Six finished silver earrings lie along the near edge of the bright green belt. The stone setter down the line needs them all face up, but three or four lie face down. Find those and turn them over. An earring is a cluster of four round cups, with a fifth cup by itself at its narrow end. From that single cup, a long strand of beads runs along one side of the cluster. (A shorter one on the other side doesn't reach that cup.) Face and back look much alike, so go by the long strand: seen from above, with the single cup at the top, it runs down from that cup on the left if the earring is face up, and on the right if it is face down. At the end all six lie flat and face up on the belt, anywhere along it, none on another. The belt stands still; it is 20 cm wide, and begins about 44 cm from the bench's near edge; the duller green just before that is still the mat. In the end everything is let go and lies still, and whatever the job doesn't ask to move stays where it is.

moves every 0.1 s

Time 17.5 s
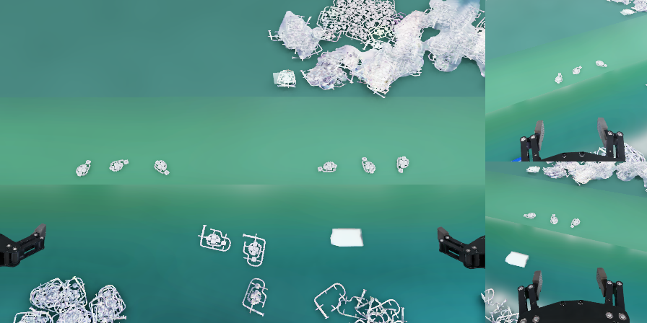C559 R577680331475558577595499531071e574674209 L420677332524556579595502470071e429676213

L501504506501500500462
L501508511501500499462
L504519524502501498474
L505527536504502498492
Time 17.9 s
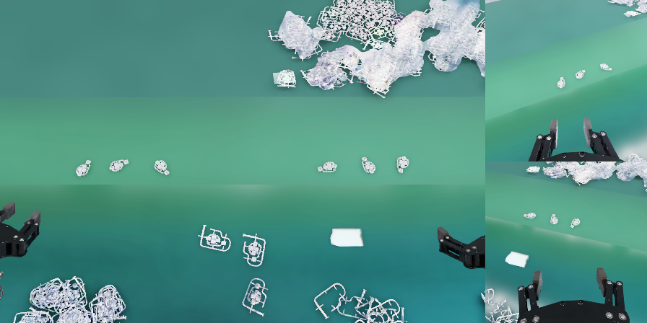C559 R577680331475558577595499531071e574674209 L420681338524554581595503470034e431676216

L508534544505502497500
L508536547505502497500
L509537548505503496500e498494532
L508536549505502496500e493491535
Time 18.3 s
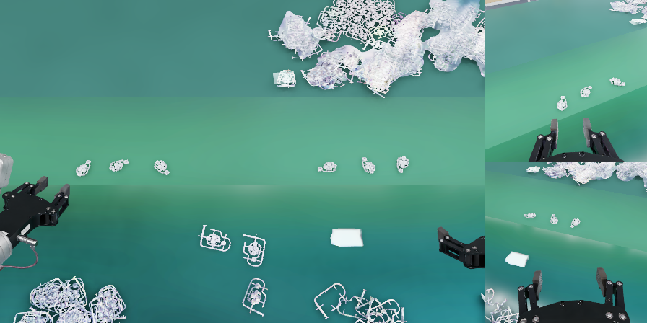C559 R577680331475558577595499531071e574674209 L424695356529546584594501466033e434675228

L504535545504502497500
L505531541504502497500
L503521529503501498500
L503512519
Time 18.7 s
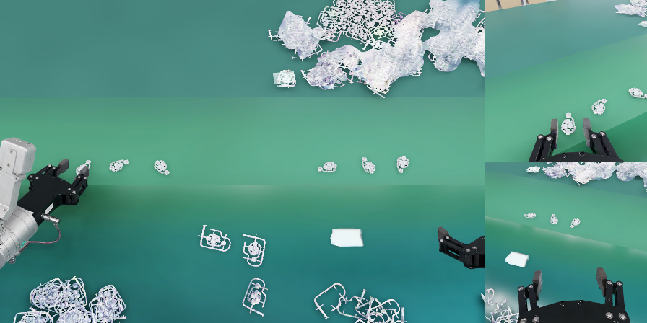C559 R577680331475558577595499531071e574674209 L426708373533539586593500464033e432670242

L500505509
L500501503
hold
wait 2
L500506502
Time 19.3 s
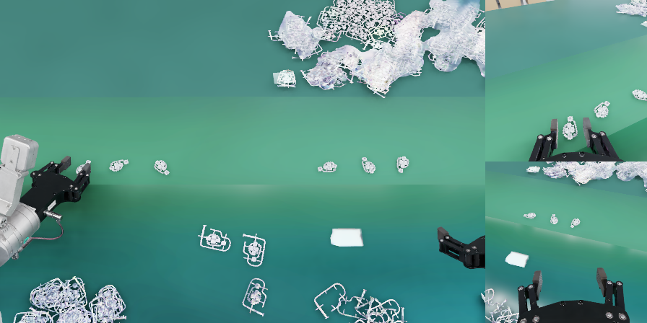C559 R577680331475558577595499531071e574674209 L427709374533539586593499464033e432669245

L501511505
L502511505
L501509503
L500506501
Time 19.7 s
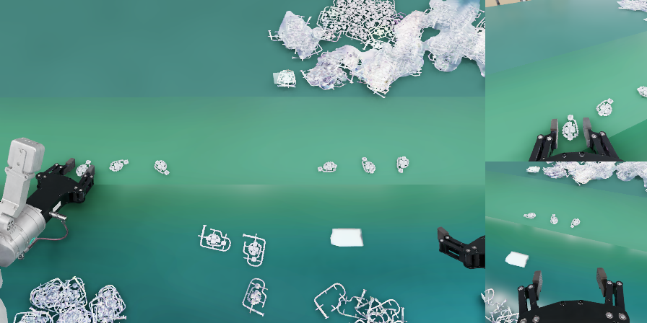C559 R577680331475558577595499531071e574674209 L427713376533539586593499464033e431667247

L500504501
L500502501
L500502500
L500502499500499500477
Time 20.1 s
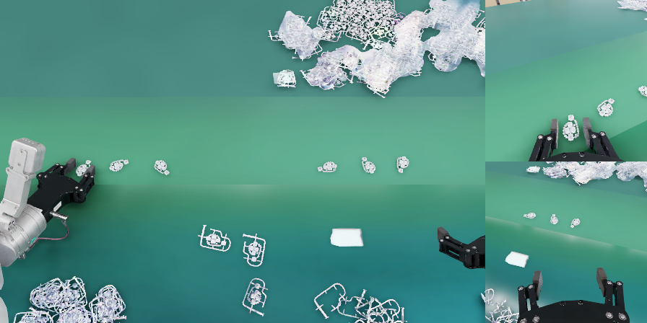C559 R577680331475558577595499531071e574674209 L427714376533539586593500465029e431667247

L500502499500499500477
L501502499500500500485e496500498
L501502499500500500490e495500498
L499502499499500501490
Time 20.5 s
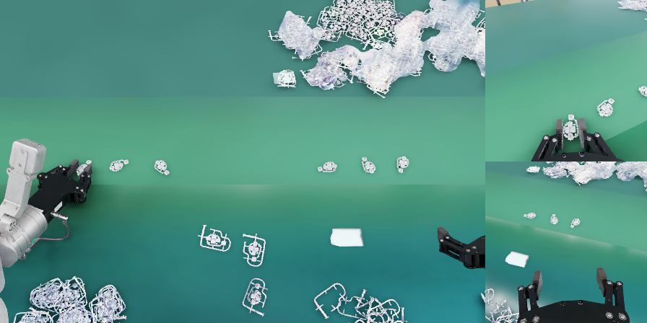C559 R577680331475558577595499531071e574674209 L427714376533539586594500465020e430667247

L499502499500500500490
hold
hold
hold
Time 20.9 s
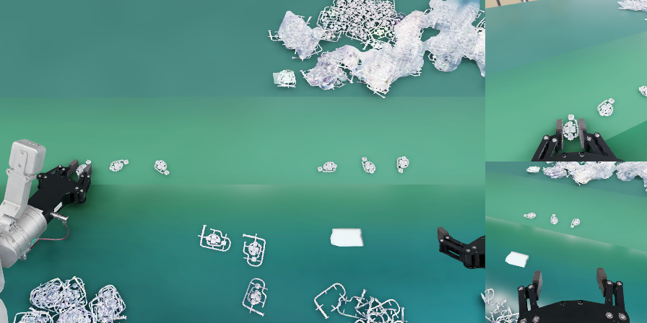C559 R577680331475558577595499531071e574674209 L427714376533538586593500465020e430667247

hold
hold
hold
L500495500
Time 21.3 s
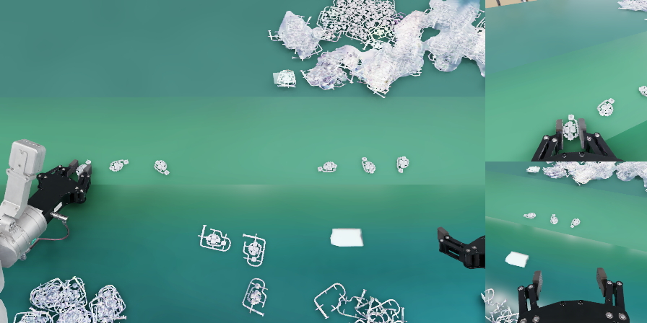C559 R577680331475558577595499531071e574674209 L427714376533539586594500465020e430667246

L500488500500500502490
L500477501502502511490
L501466503504503520490
L502473504505506531490
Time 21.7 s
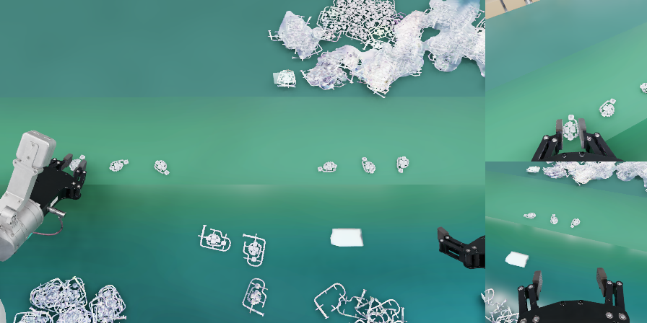C559 R577680331475558577595499531071e574674209 L426707376525544586590521463020e429669243

L503484503505508539490
L504491503503510542490
L505493503501511542490
L505493503498512541490
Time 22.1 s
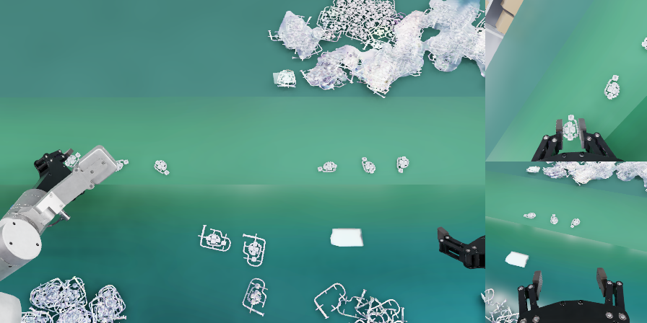C559 R577680331475558577595499531071e574674209 L426706376509551586561565455020e425669240

L505493504496513541490
L505491505494515540490
L506492504492516539490
L505492505490516538490
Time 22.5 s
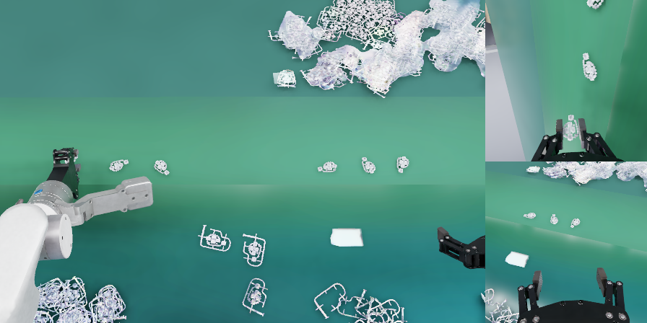C559 R577680331475558577595499531071e574674209 L426707376490560580497580440020e417663246

L505493505488516536490
L504493505486518535490
L503494505484519534490
L503496505483519532490
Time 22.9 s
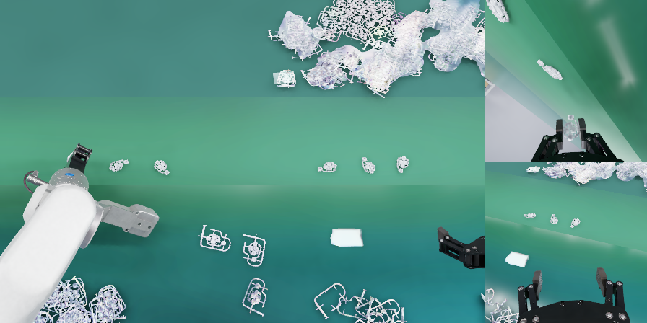C559 R577680331475558577595499531071e574674209 L426708376476567570444550434020e414655256

L503498505482520531490
L504501505482519527490
L505504505482518523490
L505504504488513516490
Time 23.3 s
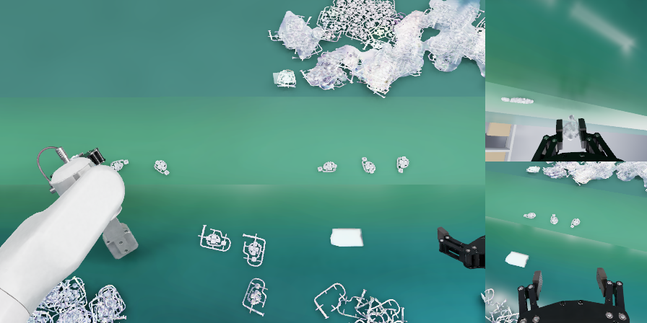C559 R577680331475558577595499531071e574674209 L426711376466572561417507445020e418648265

L505503504493508509490
L505503502496504504490
L505499503
L504498503
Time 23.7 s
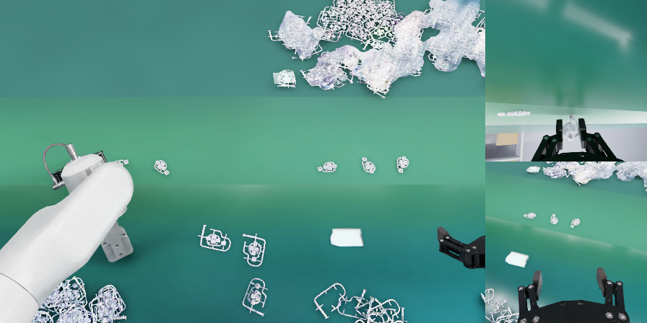C559 R577680331475558577595499531071e574674209 L426713376464572559414499449020e420646267

L504497503
L505497502
L505497502
L505497502
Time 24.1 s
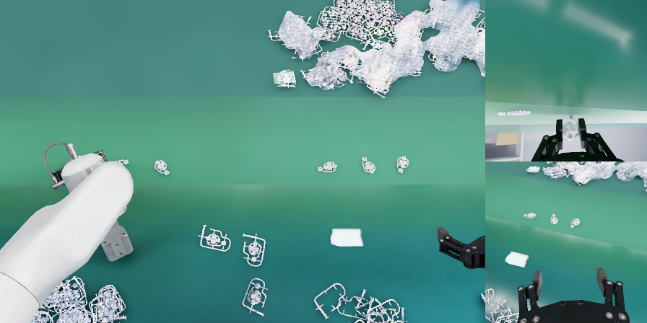C559 R577680331475558577595499531071e574674209 L426713377464572559414499449020e420646267

L504498501
L503499501
hold
hold
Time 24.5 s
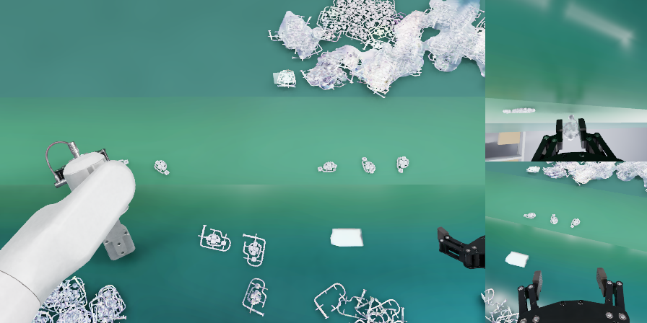C559 R577680331475558577595499531071e574674209 L427712377465572559414499449020e420646267

hold
hold
L500502500
L500503500
L500502500500500500514
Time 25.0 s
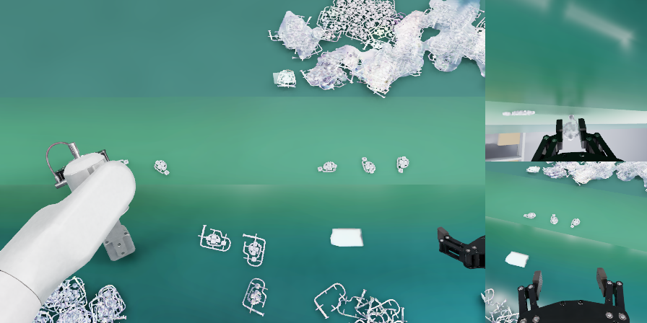C559 R577680331475558577595499531071e574674209 L427713377465573559414499449020e421646267

L500501500500500500513
L500500500500500500510
hold
L500494500501500499500
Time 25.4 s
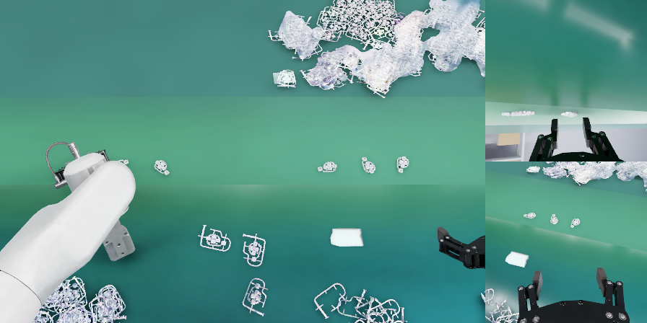C559 R577680331475558577595499531071e574674209 L427712377465573559414500450032e420646267

L501489500501499499500
L502482500505492494500
L506477501510487490500
L511485500515481484500
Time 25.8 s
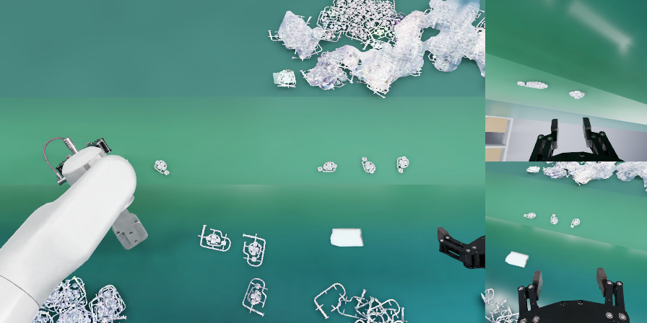C559 R577680331475558577595499531071e574674209 L429705378464570562423515438032e420648266

L515495499518475478500
L519501498520474475500
L520502499521474474500
L519504498520475473500
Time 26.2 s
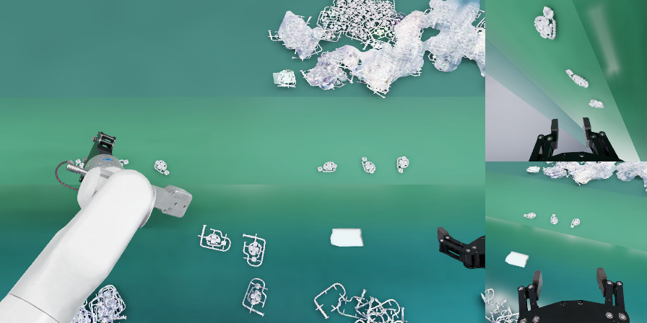C559 R577680331475558577595499531071e574674209 L435703378464565567458553426032e425655262

L520503498520476473500
L518502498520476472500
L519503498520476471500
L518503498520477470500
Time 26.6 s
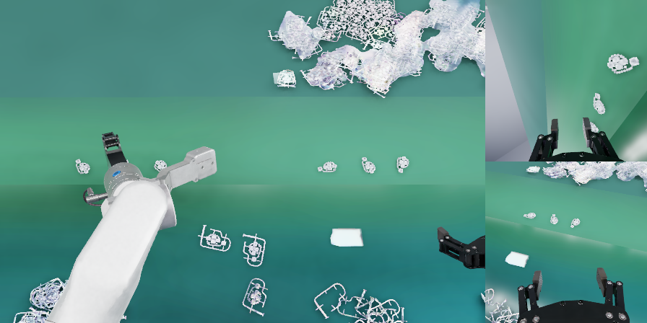C559 R577680331475558577595499531071e574674209 L443702378465557574518582445032e439663255

L519504497520478470500
L517505497520478469500
Re500500500 L511505497511487481500e519504492
Re500500500 L503506496501496494500e493500500
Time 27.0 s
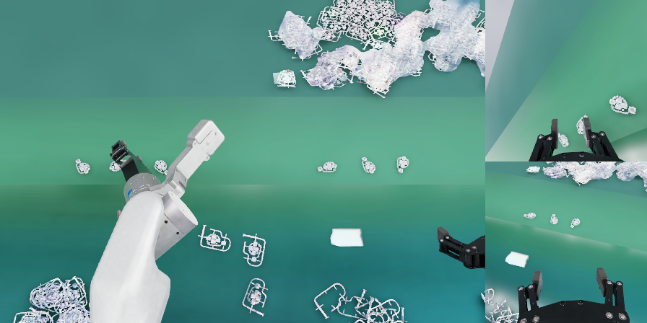C559 R577680331475558577595499531071e574674209 L450704377467554577556577470032e452667249

Re500500500 L496499500e487499503
Re500500500 L497498501e491499502
L505499501510491488500
Re500500500 L505499501510491488500e514502494
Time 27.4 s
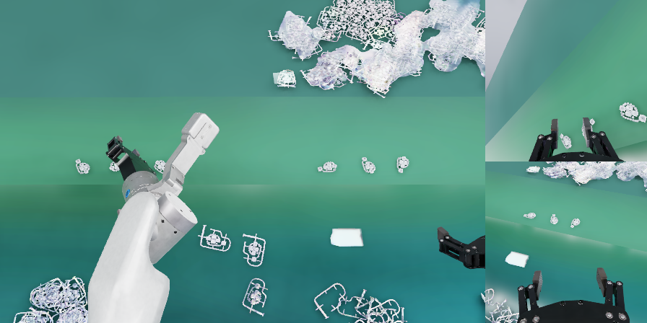C559 R577680331475558577595499531071e574674209 L450702378466551579564574480032e451667249

Re500500500 L506508496501497494500e498501499
Re500500500 L497501499e489500502
Re500500500 Le490499503
Re500500500 Le490499503
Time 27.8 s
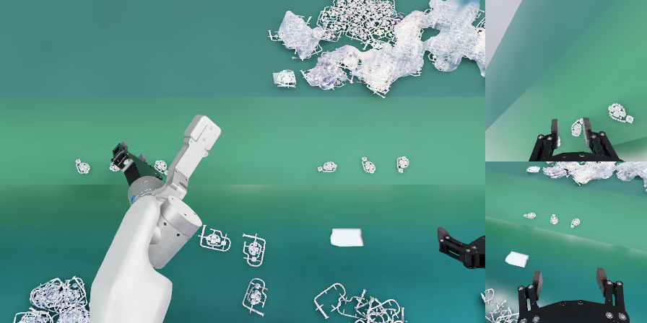C559 R577680331475558577595499531071e574674209 L451704377466551579566573481032e451667249

Re500500500 L498499501e490499503
L506502500509492486500
Re500500500 L507502500509492486500e511502495
Re500500500 L506509496501497494500e498501499
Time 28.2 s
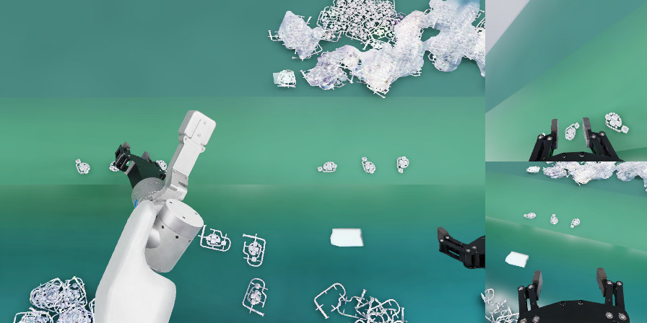C559 R577680331475558577595499531071e574674209 L452703377467549581576565491032e453667248

Re500500500 L499502499e489499503
Re500500500 Le489499503
Re500500500 Le490499503
L507503500509492486500
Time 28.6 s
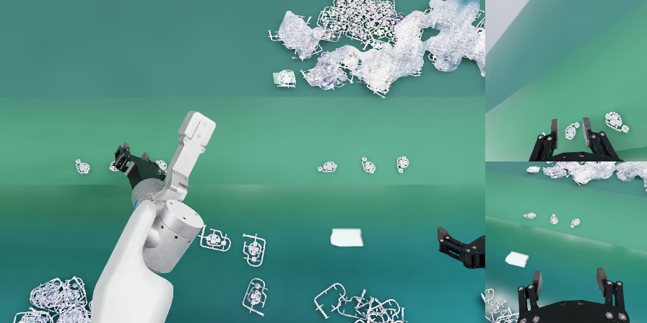C559 R577680331475558577595499531071e574674209 L452703378467547581578563495032e450667249

Re500500500 L507503500509492486500e509501496
Re500500500 L505509495500497494500e496500500
Re500500500 L499502499e488499503
Re500500500 Le489499504
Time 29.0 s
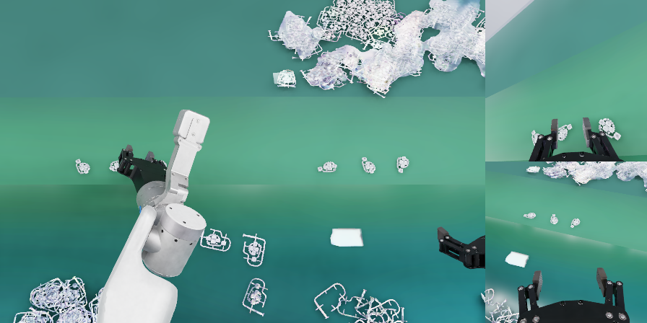C559 R577680331475558577595499531071e574674209 L454704377467547582583556501032e452667248

L507505500509492485500
Re500500500 L506507499509492486500e505502496
Re500500500 L505510495501497494500e495501500
Re500500500 Le488500503
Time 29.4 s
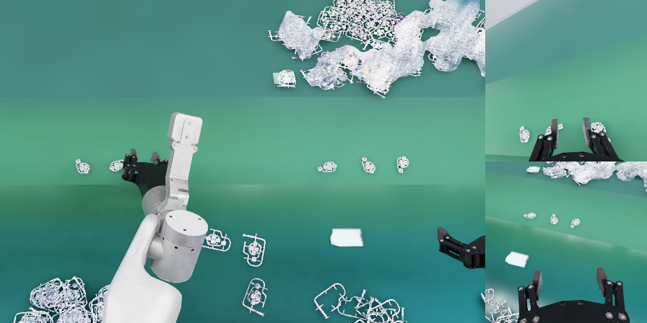C559 R577680331475558577595499531071e574674209 L456706377468545583589544511032e453668247

L507504500509493486500
Re500500500 L507504500509493486500e503500499
Re500500500 L505509496500497494500e494499502
L505506499506494488500
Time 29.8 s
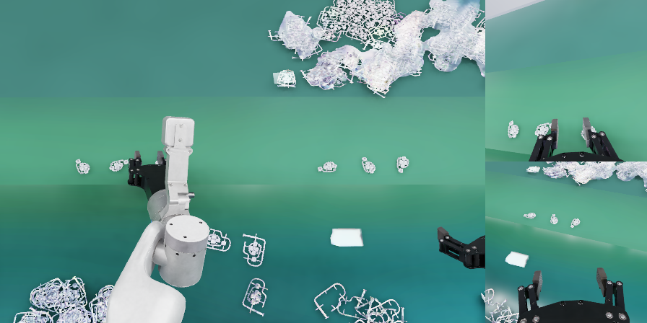C559 R577680331475558577595499531071e574674209 L458706378468542585594527521032e453668247

Re500500500 L505504500506494488500e499500501
Re500500500 L503508496500497495500e492500502
L505506499507494488500
L506507499509493484500
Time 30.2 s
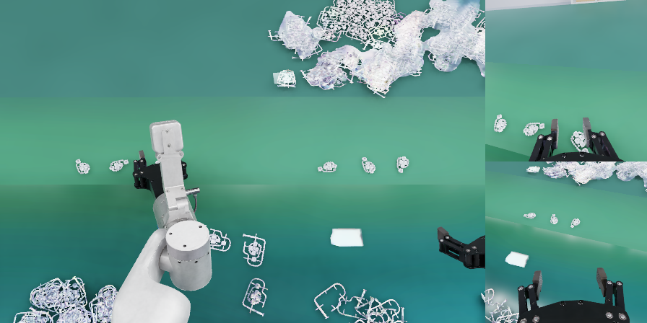C559 R577680331475558577595499531071e574674209 L460707378469538587595509530032e454668248

L506511496504494487500
L502507497501497493500e493499503
L501505497499499497500e490499504
L497502499
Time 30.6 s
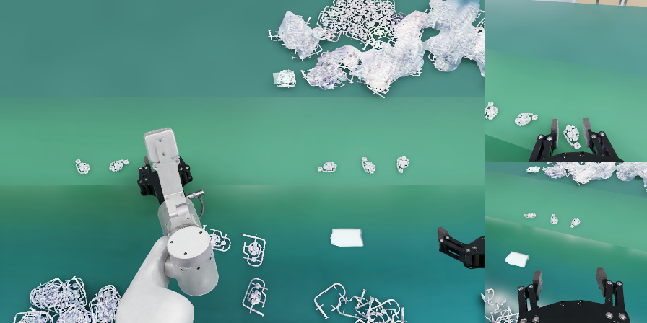C559 R577680331475558577595499531071e574674209 L462708377469538587594500533032e454668247

L499502499
L498503499
L498504498
L499503499
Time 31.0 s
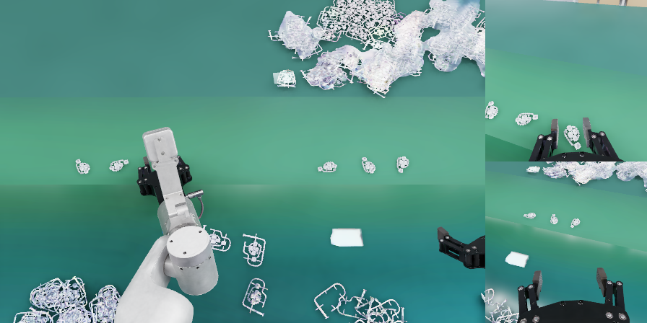C559 R577680331475558577595499531071e574674209 L461708377469539587594499534032e453668248

L500502499
hold
hold
hold
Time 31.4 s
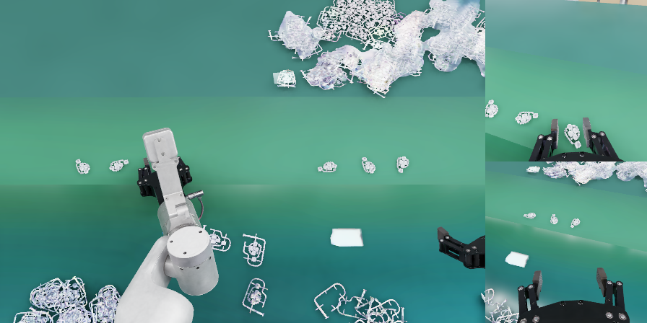C559 R577680331475558577595499531071e574674209 L461709377469539587594500534032e453668248

hold
L499505502
L499511504
L500512503
L502509502e495495510
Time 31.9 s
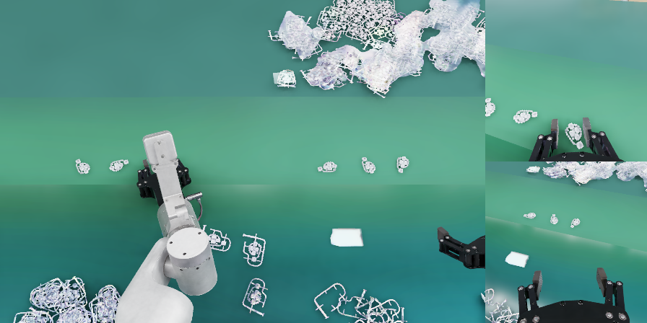C559 R577680331475558577595499531071e574674209 L461713378469540586594499534032e453666250

L502506501e492495509
L499502502
L500502501
L500503500
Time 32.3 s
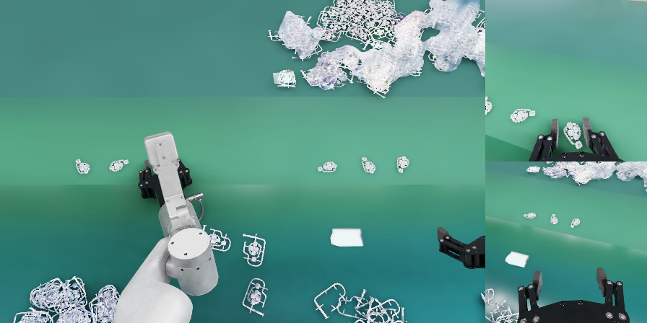C559 R577680331475558577595499531071e574674209 L461714378469539587594500534032e451665252

L501503499500500500478
L501502499500500500478e493497505
L502502499499500500486e493497505
L500502500499501501490
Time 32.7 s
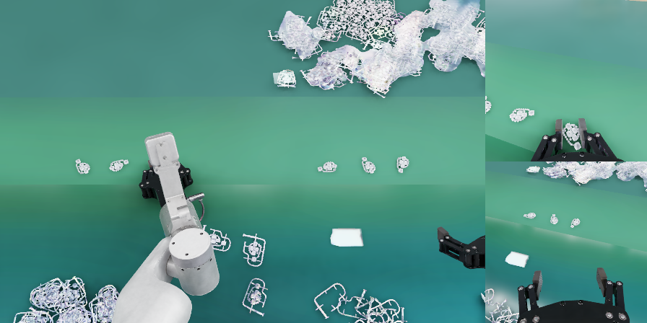C559 R577680331475558577595499531071e574674209 L461714378469539587594500534021e450665253

L500502499500500500490
L501502499500500500490
L501502499
hold
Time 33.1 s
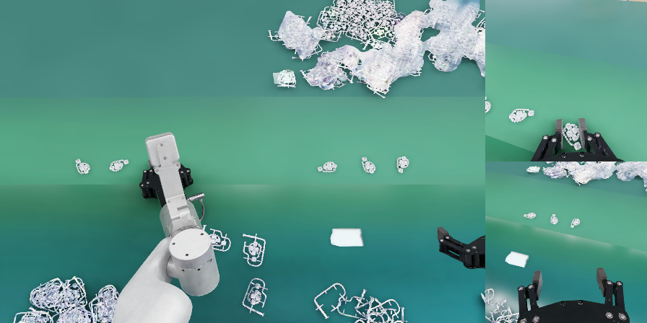C559 R577680331475558577595499531071e574674209 L461714378469539587594500534021e450665253

hold
hold
hold
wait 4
L499495499
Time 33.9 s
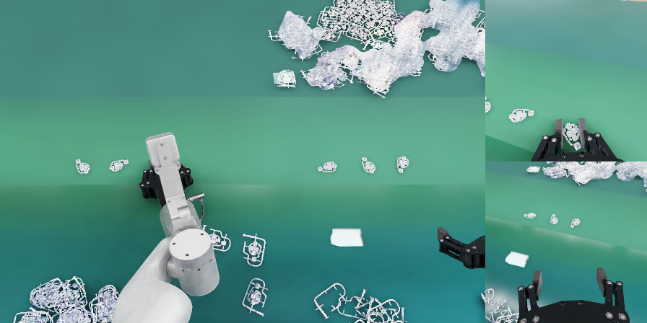C559 R577680331475558577595499531071e574674209 L461714378469539587594500534021e449665253

L500488499499500501490
L500477501495504509490
L501468503492509515490
L500473504489514524490e473492510
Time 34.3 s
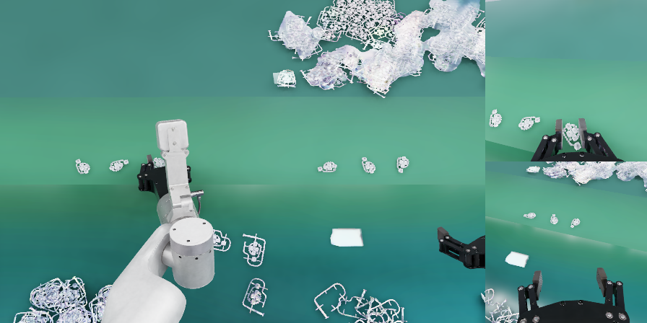C559 R577680331475558577595499531071e574674209 L462708377470544584595519524021e444664253

L499483504485518531490e472487516
L499488505484522534490
L501490505484523533490
L500492504483523533490
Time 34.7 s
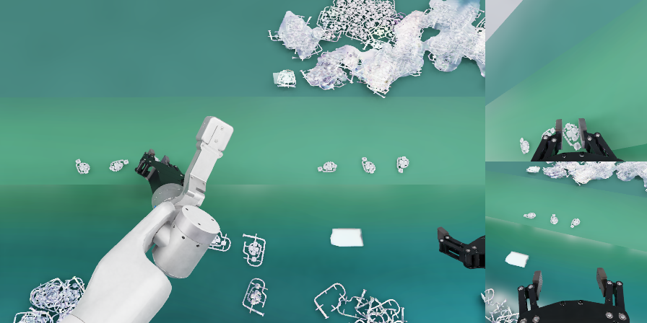C559 R577680331475558577595499531071e574674209 L462707377473552581575564484021e434657261

L500490505484524533490
L500489506485525534490
L500490506485526534490
L499490507485527533490
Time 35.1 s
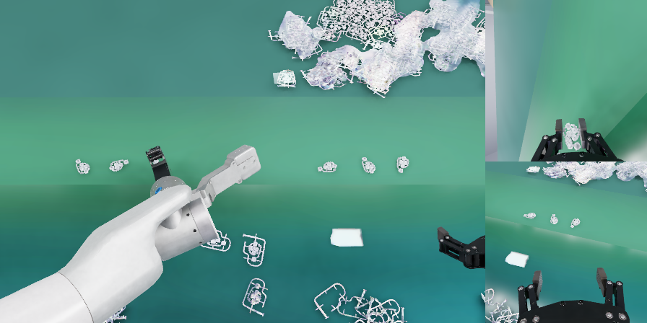C559 R577680331475558577595499531071e574674209 L463708377476560577525580446021e428641272

L497489507486528533490
L498488507486529532490
L500490506486530532490
L503491506486531531490
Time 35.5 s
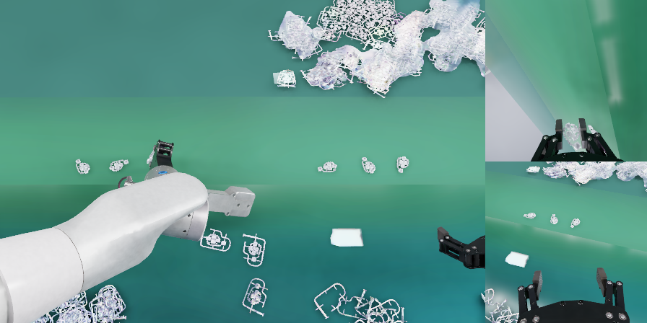C559 R577680331475558577595499531071e574674209 L462707377479566572464563432021e430621282

L502494505486531531490
L501496505487532530490e511479506
L501500503486533530490e508489503
L500507501487530526490
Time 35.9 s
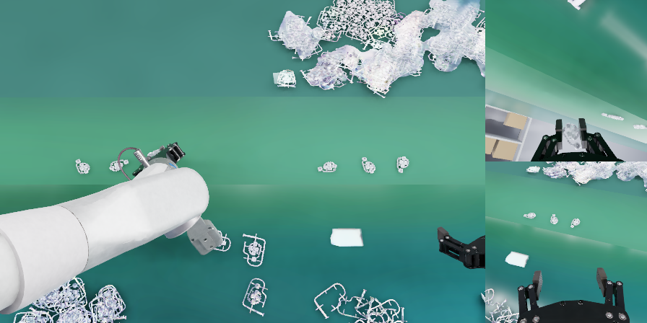C559 R577680331475558577595499531071e574674209 L462709378482571568415524452021e435613284

L502509502489528523490
L501509502492520517490
L502508502495512510490e501512499
L502506501498506505490e493516497
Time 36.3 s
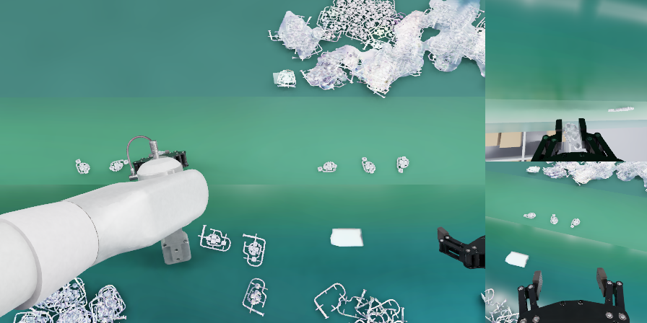C559 R577680331475558577595499531071e574674209 L463711379483573566403500475021e438614284

L501507498
L502502499
hold
L502499500
L502499500
L502499500
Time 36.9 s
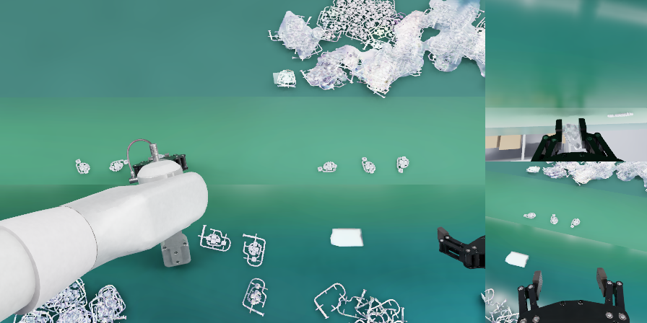C559 R577680331475558577595499531071e574674209 L462713378483574565403500475021e437616284

hold
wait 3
L500501500
L500502500
L500502500500500500514
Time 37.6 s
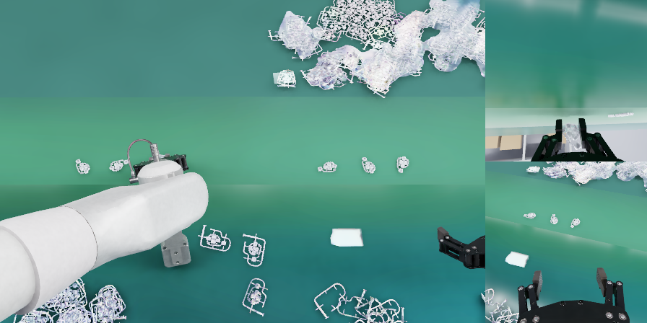C559 R577680331475558577595499531071e574674209 L462713378483574565403499475022e437617284

L500502500500500500513e494508498
L501500500500500500509e493508498
L498502499
L499495499500499499500
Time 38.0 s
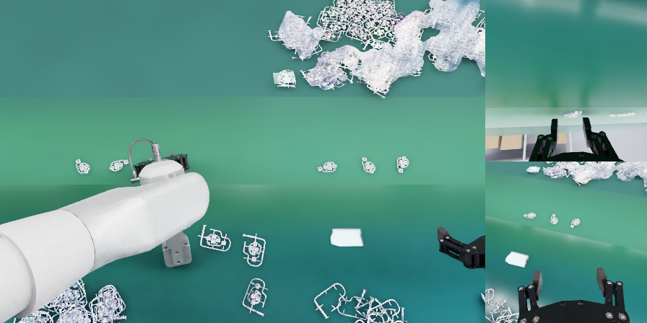C559 R577680331475558577595499531071e574674209 L463713378483574565403499475032e434618283

L498489499501499498500
L495478496504494492500
L493472491506489486500
Re494502502 L489478485508483478500
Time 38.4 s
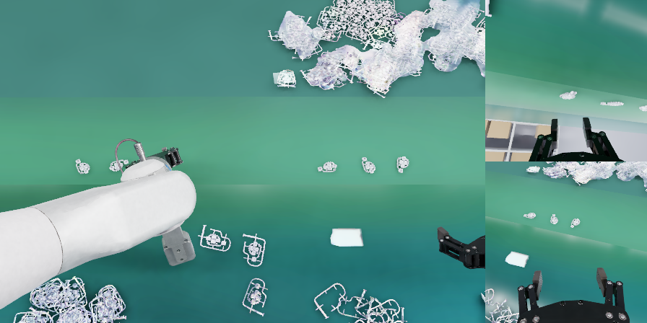C559 R577680331475558577595499531071e574674209 L461706376485573567406511467032e427613283

Re493502503 L487486481510478471500
R499499501 L485493477509477467500
L486495476508477466500e450527466
L484495476506477465500e454532460
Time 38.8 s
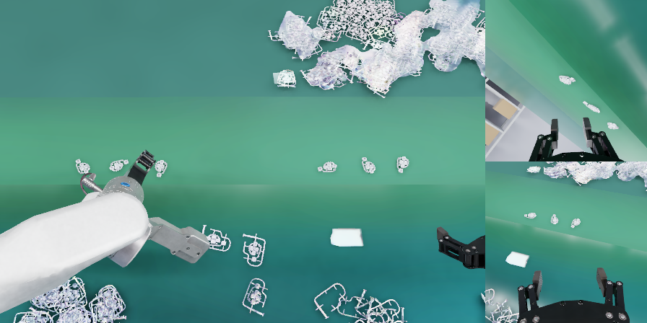C559 R577680331475558577595499531071e572675210 L455701367497568573443559442033e405620271

L484497475505477463500
R499504506501502500462 L482495477505478464500
R497507512501503501463 L482495476503479464500
R493516526503506502474 L481495477501479463500
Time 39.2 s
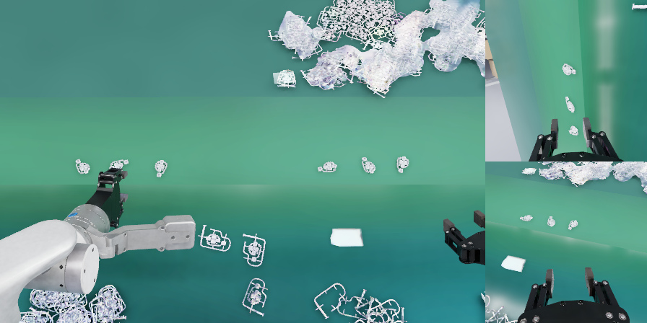C559 R577683335479557579596499527038e568675212 L449699357510564576503576435033e390630254

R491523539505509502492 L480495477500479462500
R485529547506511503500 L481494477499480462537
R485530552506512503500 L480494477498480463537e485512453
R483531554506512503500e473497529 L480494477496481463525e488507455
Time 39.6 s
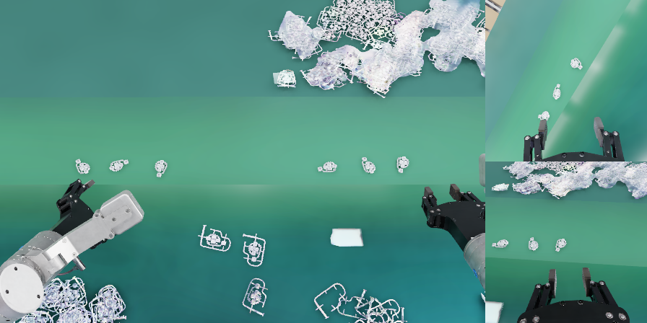C559 R575695355493549587600498509034e554676222 L443696348523559577561553441065e383635236

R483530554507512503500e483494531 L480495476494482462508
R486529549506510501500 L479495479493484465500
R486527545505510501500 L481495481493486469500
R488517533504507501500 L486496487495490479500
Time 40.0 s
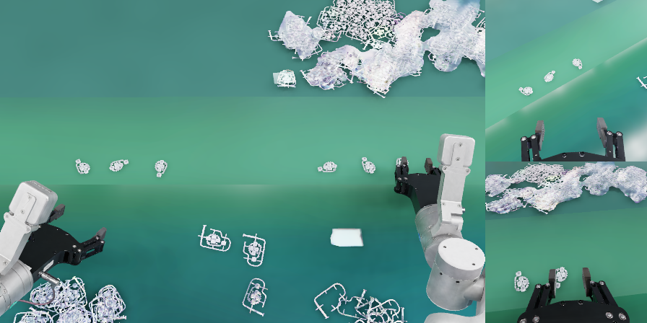C559 R572706373507541591600499493034e548673234 L437695340535554577589507455069e378633224

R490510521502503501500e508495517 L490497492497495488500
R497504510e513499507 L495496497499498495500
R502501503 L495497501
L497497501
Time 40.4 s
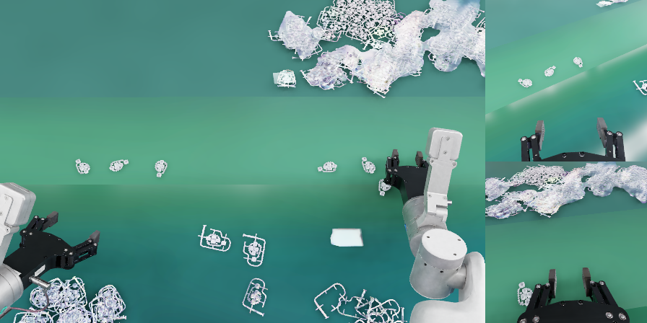C559 R570708377508540591600500491034e550672238 L435694338536554576591499458069e377631222

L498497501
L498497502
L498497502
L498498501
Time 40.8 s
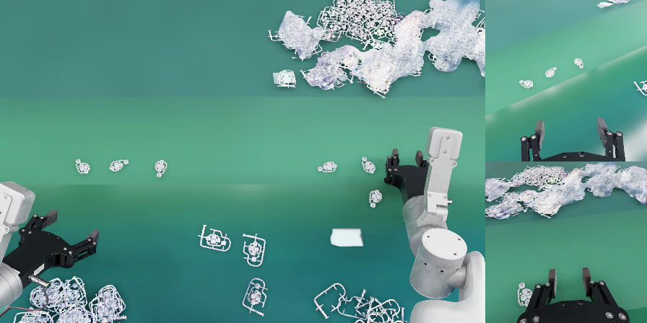C559 R570708378508540591600500491034e550672238 L435694339536553576591499458069e377631222

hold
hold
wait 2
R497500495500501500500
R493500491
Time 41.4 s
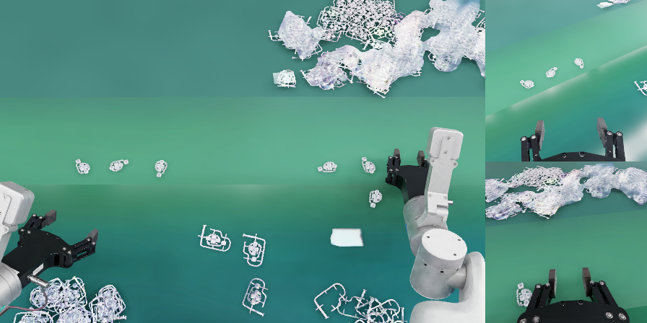C559 R570707377509540591600499490034e549673236 L435694339536553577591500458069e377631222

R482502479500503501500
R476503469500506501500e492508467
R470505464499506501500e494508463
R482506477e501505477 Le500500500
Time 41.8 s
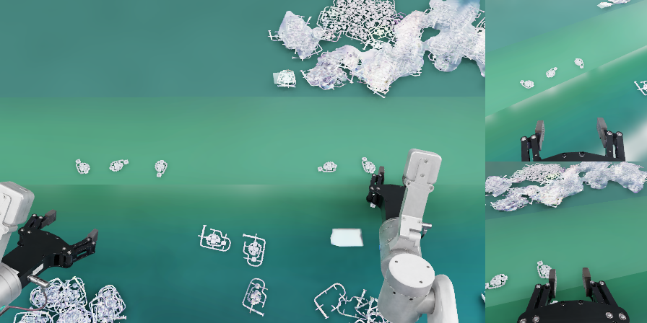C559 R562707367516540590599500483034e546675226 L435694339536553577591500458069e377631222

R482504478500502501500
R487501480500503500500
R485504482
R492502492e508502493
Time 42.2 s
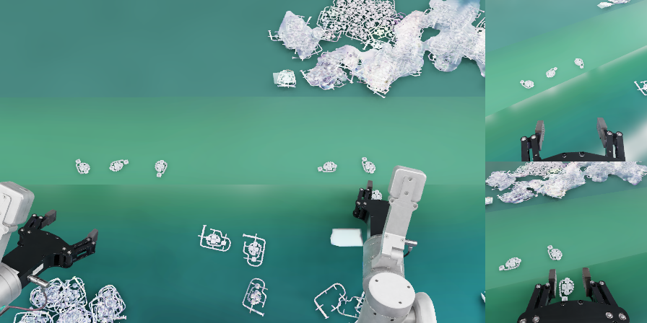C559 R556708361518540590598500480034e543676221 L435694339536553577591500458069e377631222

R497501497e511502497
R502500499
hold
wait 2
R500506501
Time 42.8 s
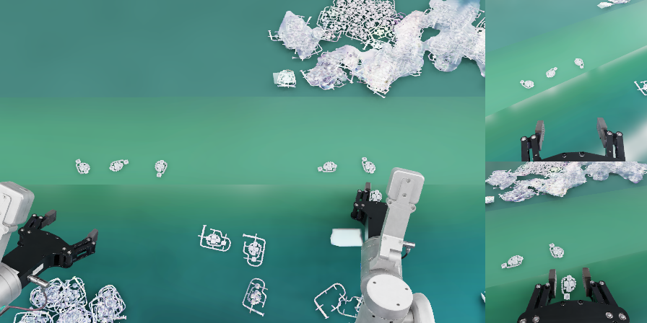C559 R556708360518540590598500480034e546676220 L435694339536553577591500458069e377631222

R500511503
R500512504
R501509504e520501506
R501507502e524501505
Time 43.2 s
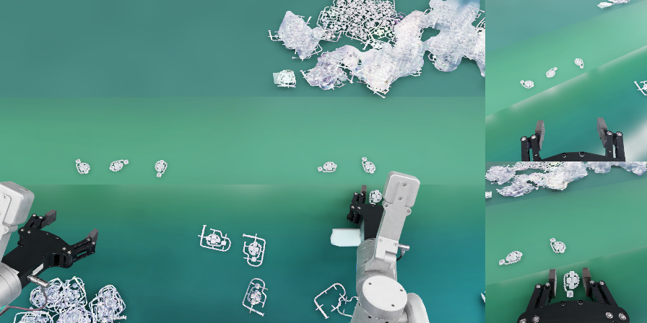C559 R556713361518540590598501480034e549676222 L435694339536553577591500458069e377631222

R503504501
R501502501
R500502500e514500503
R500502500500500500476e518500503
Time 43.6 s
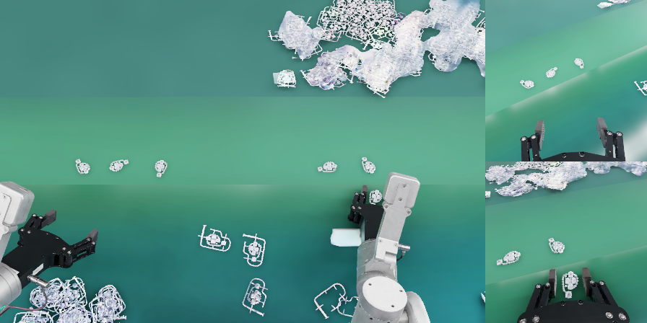C559 R556713361518540590598501480030e554676222 L435694339536553577591500458069e377631222

R501502500500499499476
R500502500500499500484
R500502500500500500491
R500502500500500500491
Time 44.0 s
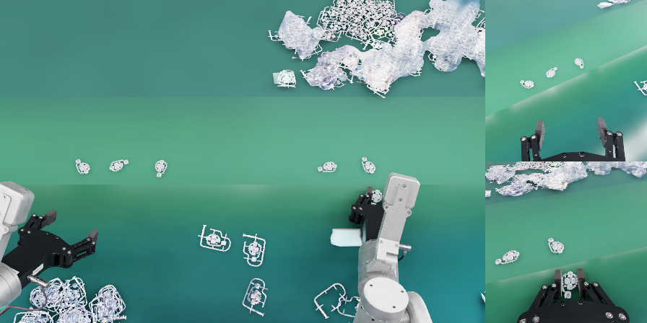C559 R556713361518539590598500480020e556676223 L435694339536553577591500458069e377631222

R499502500499500500491
hold
hold
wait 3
R500495499
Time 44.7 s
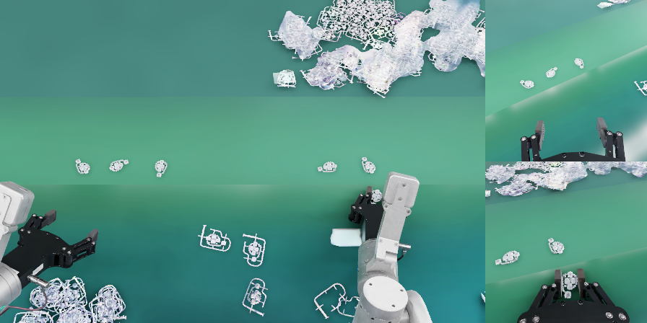C559 R556713361518540590598500480020e557676223 L435694339536553577591500458069e377631222

R500488499499499499490
R503477502497496489490
R505467506496494481490e526496513
R507470512493489471490e535492524
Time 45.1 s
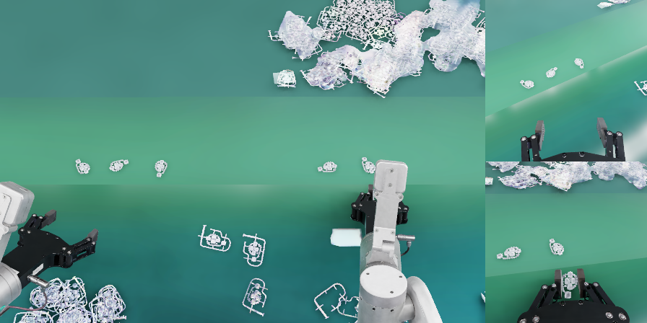C559 R556708361519546587597479489020e563675226 L435694339536553577591500458069e377631222

R509480514490484462490
R509485515488482460490
R509488516486481460490
R510487517486480460490
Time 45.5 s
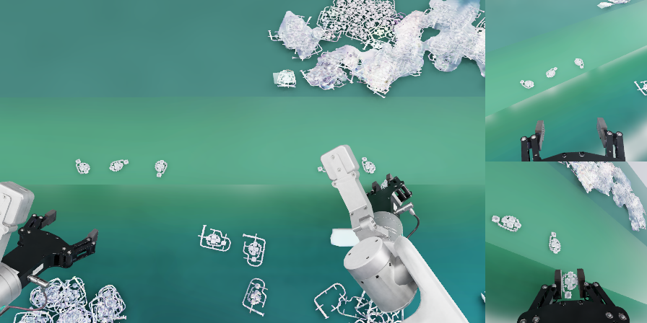C559 R558708363524554581575437520020e577669237 L435694339536553577591500458069e377631222

R511486518486479461490
R511486518486477462490
R512483520485476463490
R513482521485475464490
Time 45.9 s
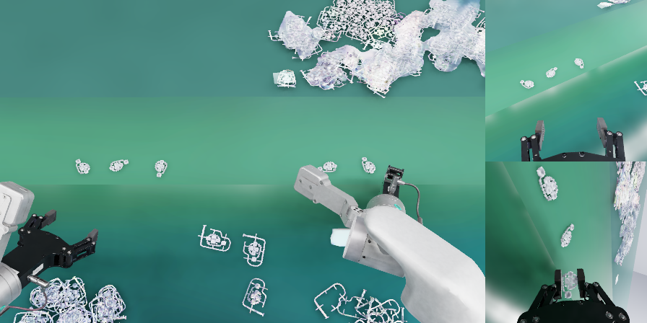C559 R562709367529564572513423563020e591646259 L435694339536553577591500458069e377631222

R511480522485474465490e503446538
R509483520484473467490e496454530
R505487518483472469490
R503490518482471470490
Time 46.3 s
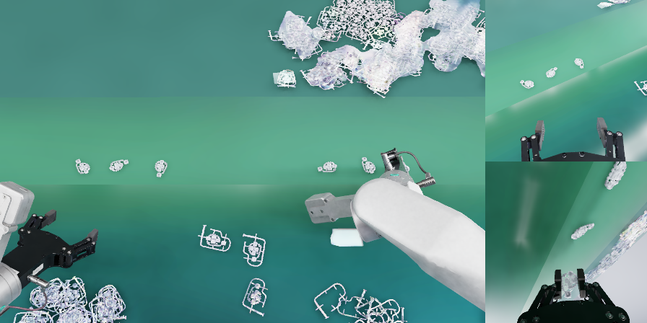C559 R567708371532570564454453575020e590629271 L435694339536553577591500458069e377631222

R503494517482470471490
R502499515483471474490
R501504512484474477490
R499505509489481485490
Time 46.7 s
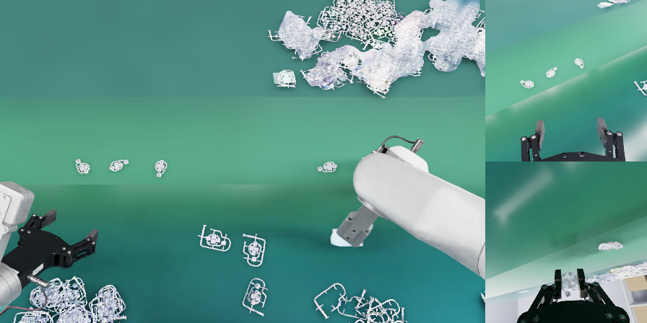C559 R570710375534575557418494557020e584622277 L435694339536553577591500458069e377631222

R497505507494488491490
R497504504497494496490
R494503502499497499490
R494502501
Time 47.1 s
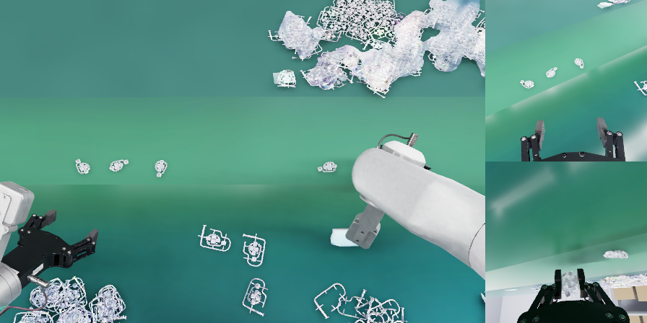C559 R570712377534575556414500551020e581622278 L435694339536553577591500458069e377631222

R494501500
R495500500
R495500500
R495500500
R495500500
R496499500
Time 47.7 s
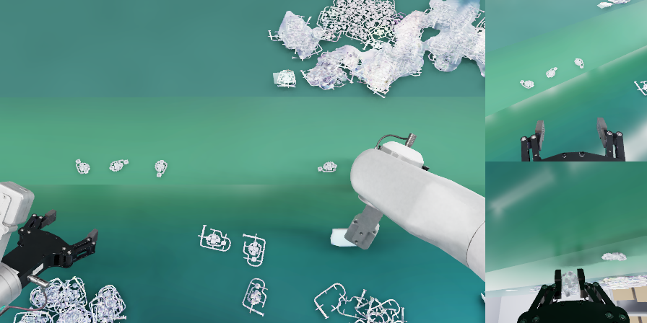C559 R570712377533575556414501550020e581622278 L435694339536553577591500458069e377631222

R497499500
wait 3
R499500500
R500502500
R500502500500500500514
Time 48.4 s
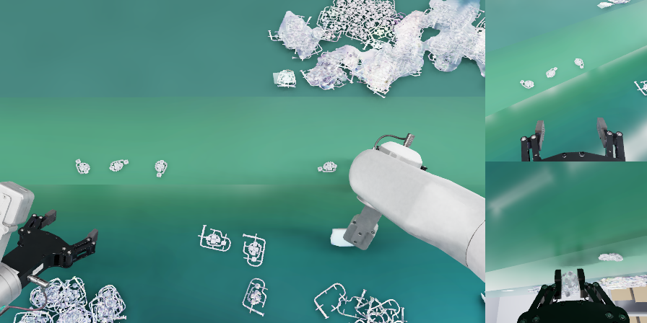C559 R569712377533575557413501550021e580622278 L435694339536553577591500458069e377631222

R501502500500500500514
R501501499500500500511
hold
R502495499500501500500
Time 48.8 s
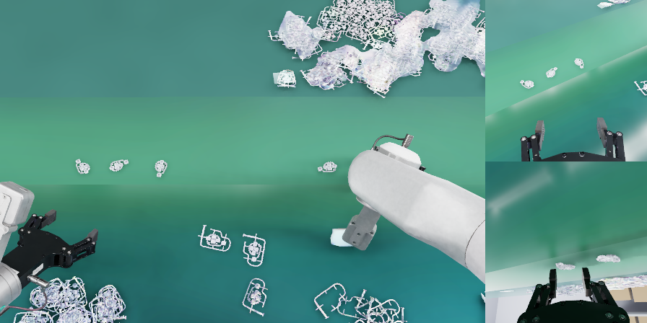C559 R568712377533576557413500549033e581621278 L435694339536553577591500458069e377631222

R503488499501502501500
R503478496505506507500
R504472491508510512500
R507478485511516519500
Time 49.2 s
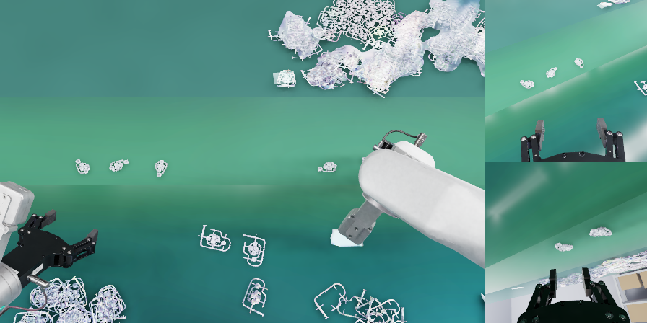C559 R568705375530574560417489555033e587618276 L435694339536553577591500458069e377631222

R507487481514519526500
R508496476514520530500
R509499474512521531500
R509500474510520532500
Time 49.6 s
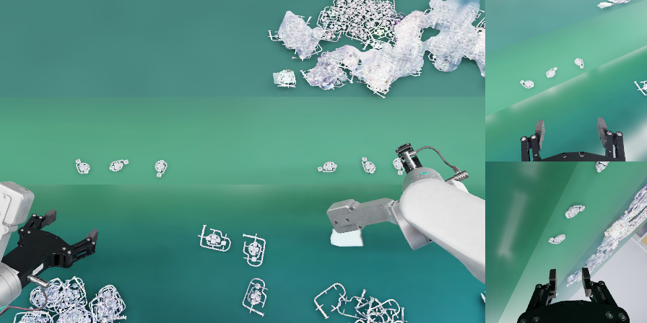C559 R568699368519569570450446568033e603622264 L435694339536553577591500458069e377631222

R509501473509519533500e531524457
R510501472506519534500e528523454
R509504471504518536500
R510503472502517536500
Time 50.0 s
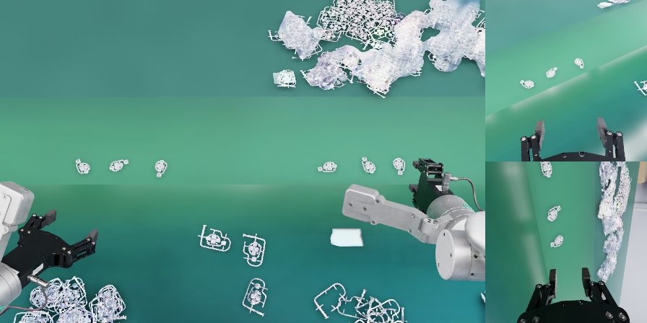C559 R569696360502564577504423564033e613630247 L435694339536553577591500458069e377631222

R510503472500517536500
R510501473499516537538
R509502473497515537538
R510502473494514537526
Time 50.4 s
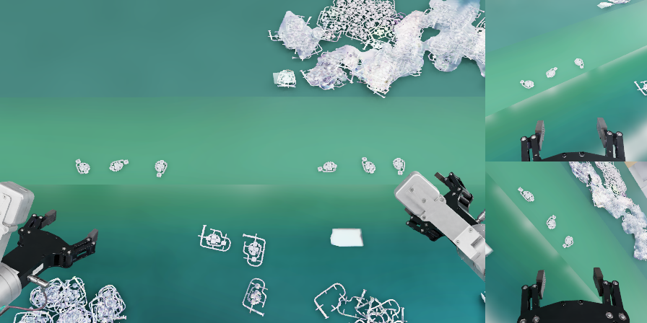C559 R570694349482559579565447554066e620631230 L435694339536553577591500458069e377631222

R508501473492513537508
R510500476490512534500e509492473
R509501478490511531500e507492477
R506504482492507521500
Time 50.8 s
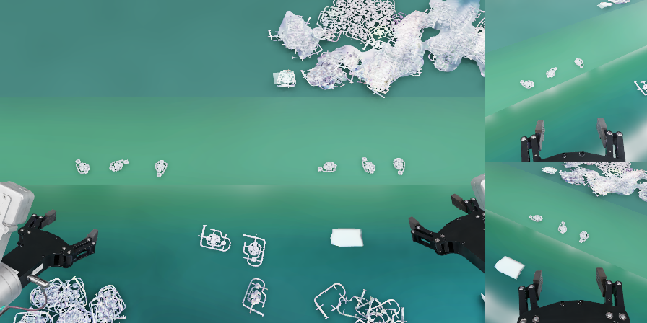C559 R571692341466553578589491545070e623627220 L435694339536553577591500458069e377631222

R506506487493504511500
R503502495497502506500
R502501498
R501502499
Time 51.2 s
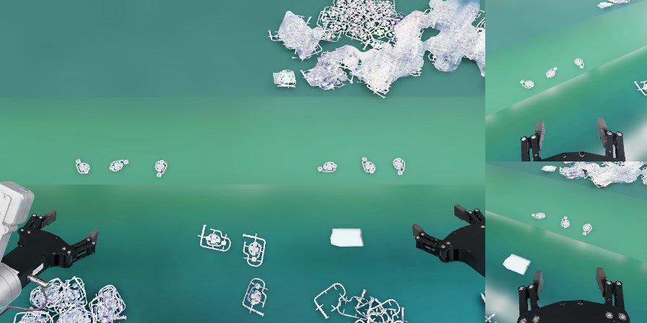C559 R572693339464553577590500543070e623626219 L435694339536553577591500458069e377631222

hold
hold
hold
hold
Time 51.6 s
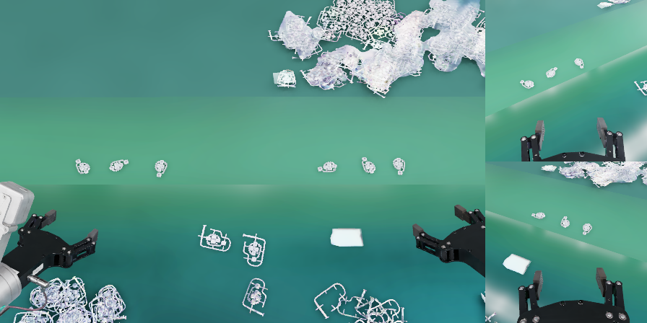C559 R572693339464553577590500543070e623626219 L435694339536553577591500458069e377631222

hold
hold
hold
hold
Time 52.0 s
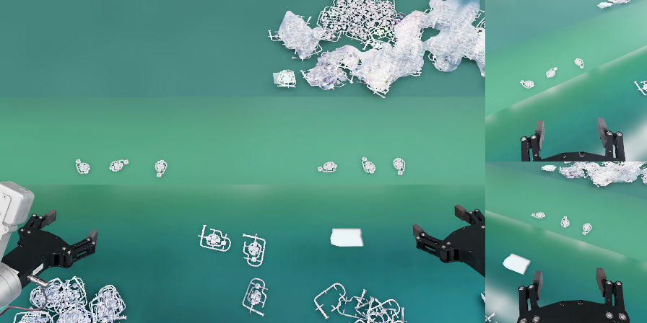C559 R572693339464553576590500543070e623626219 L435694339536553577591500458069e377631222

hold
hold
hold
hold
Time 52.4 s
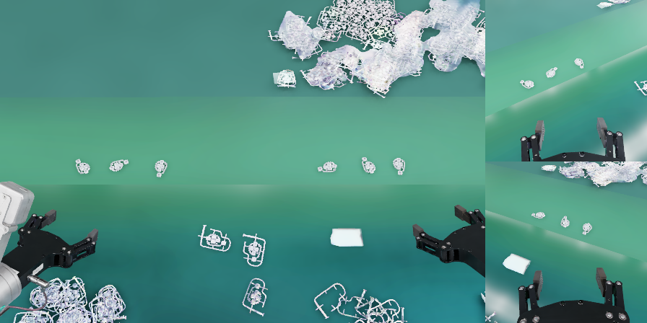C559 R572693339464553576590500543070e623626219 L435694339536553577591500458069e377631222

done
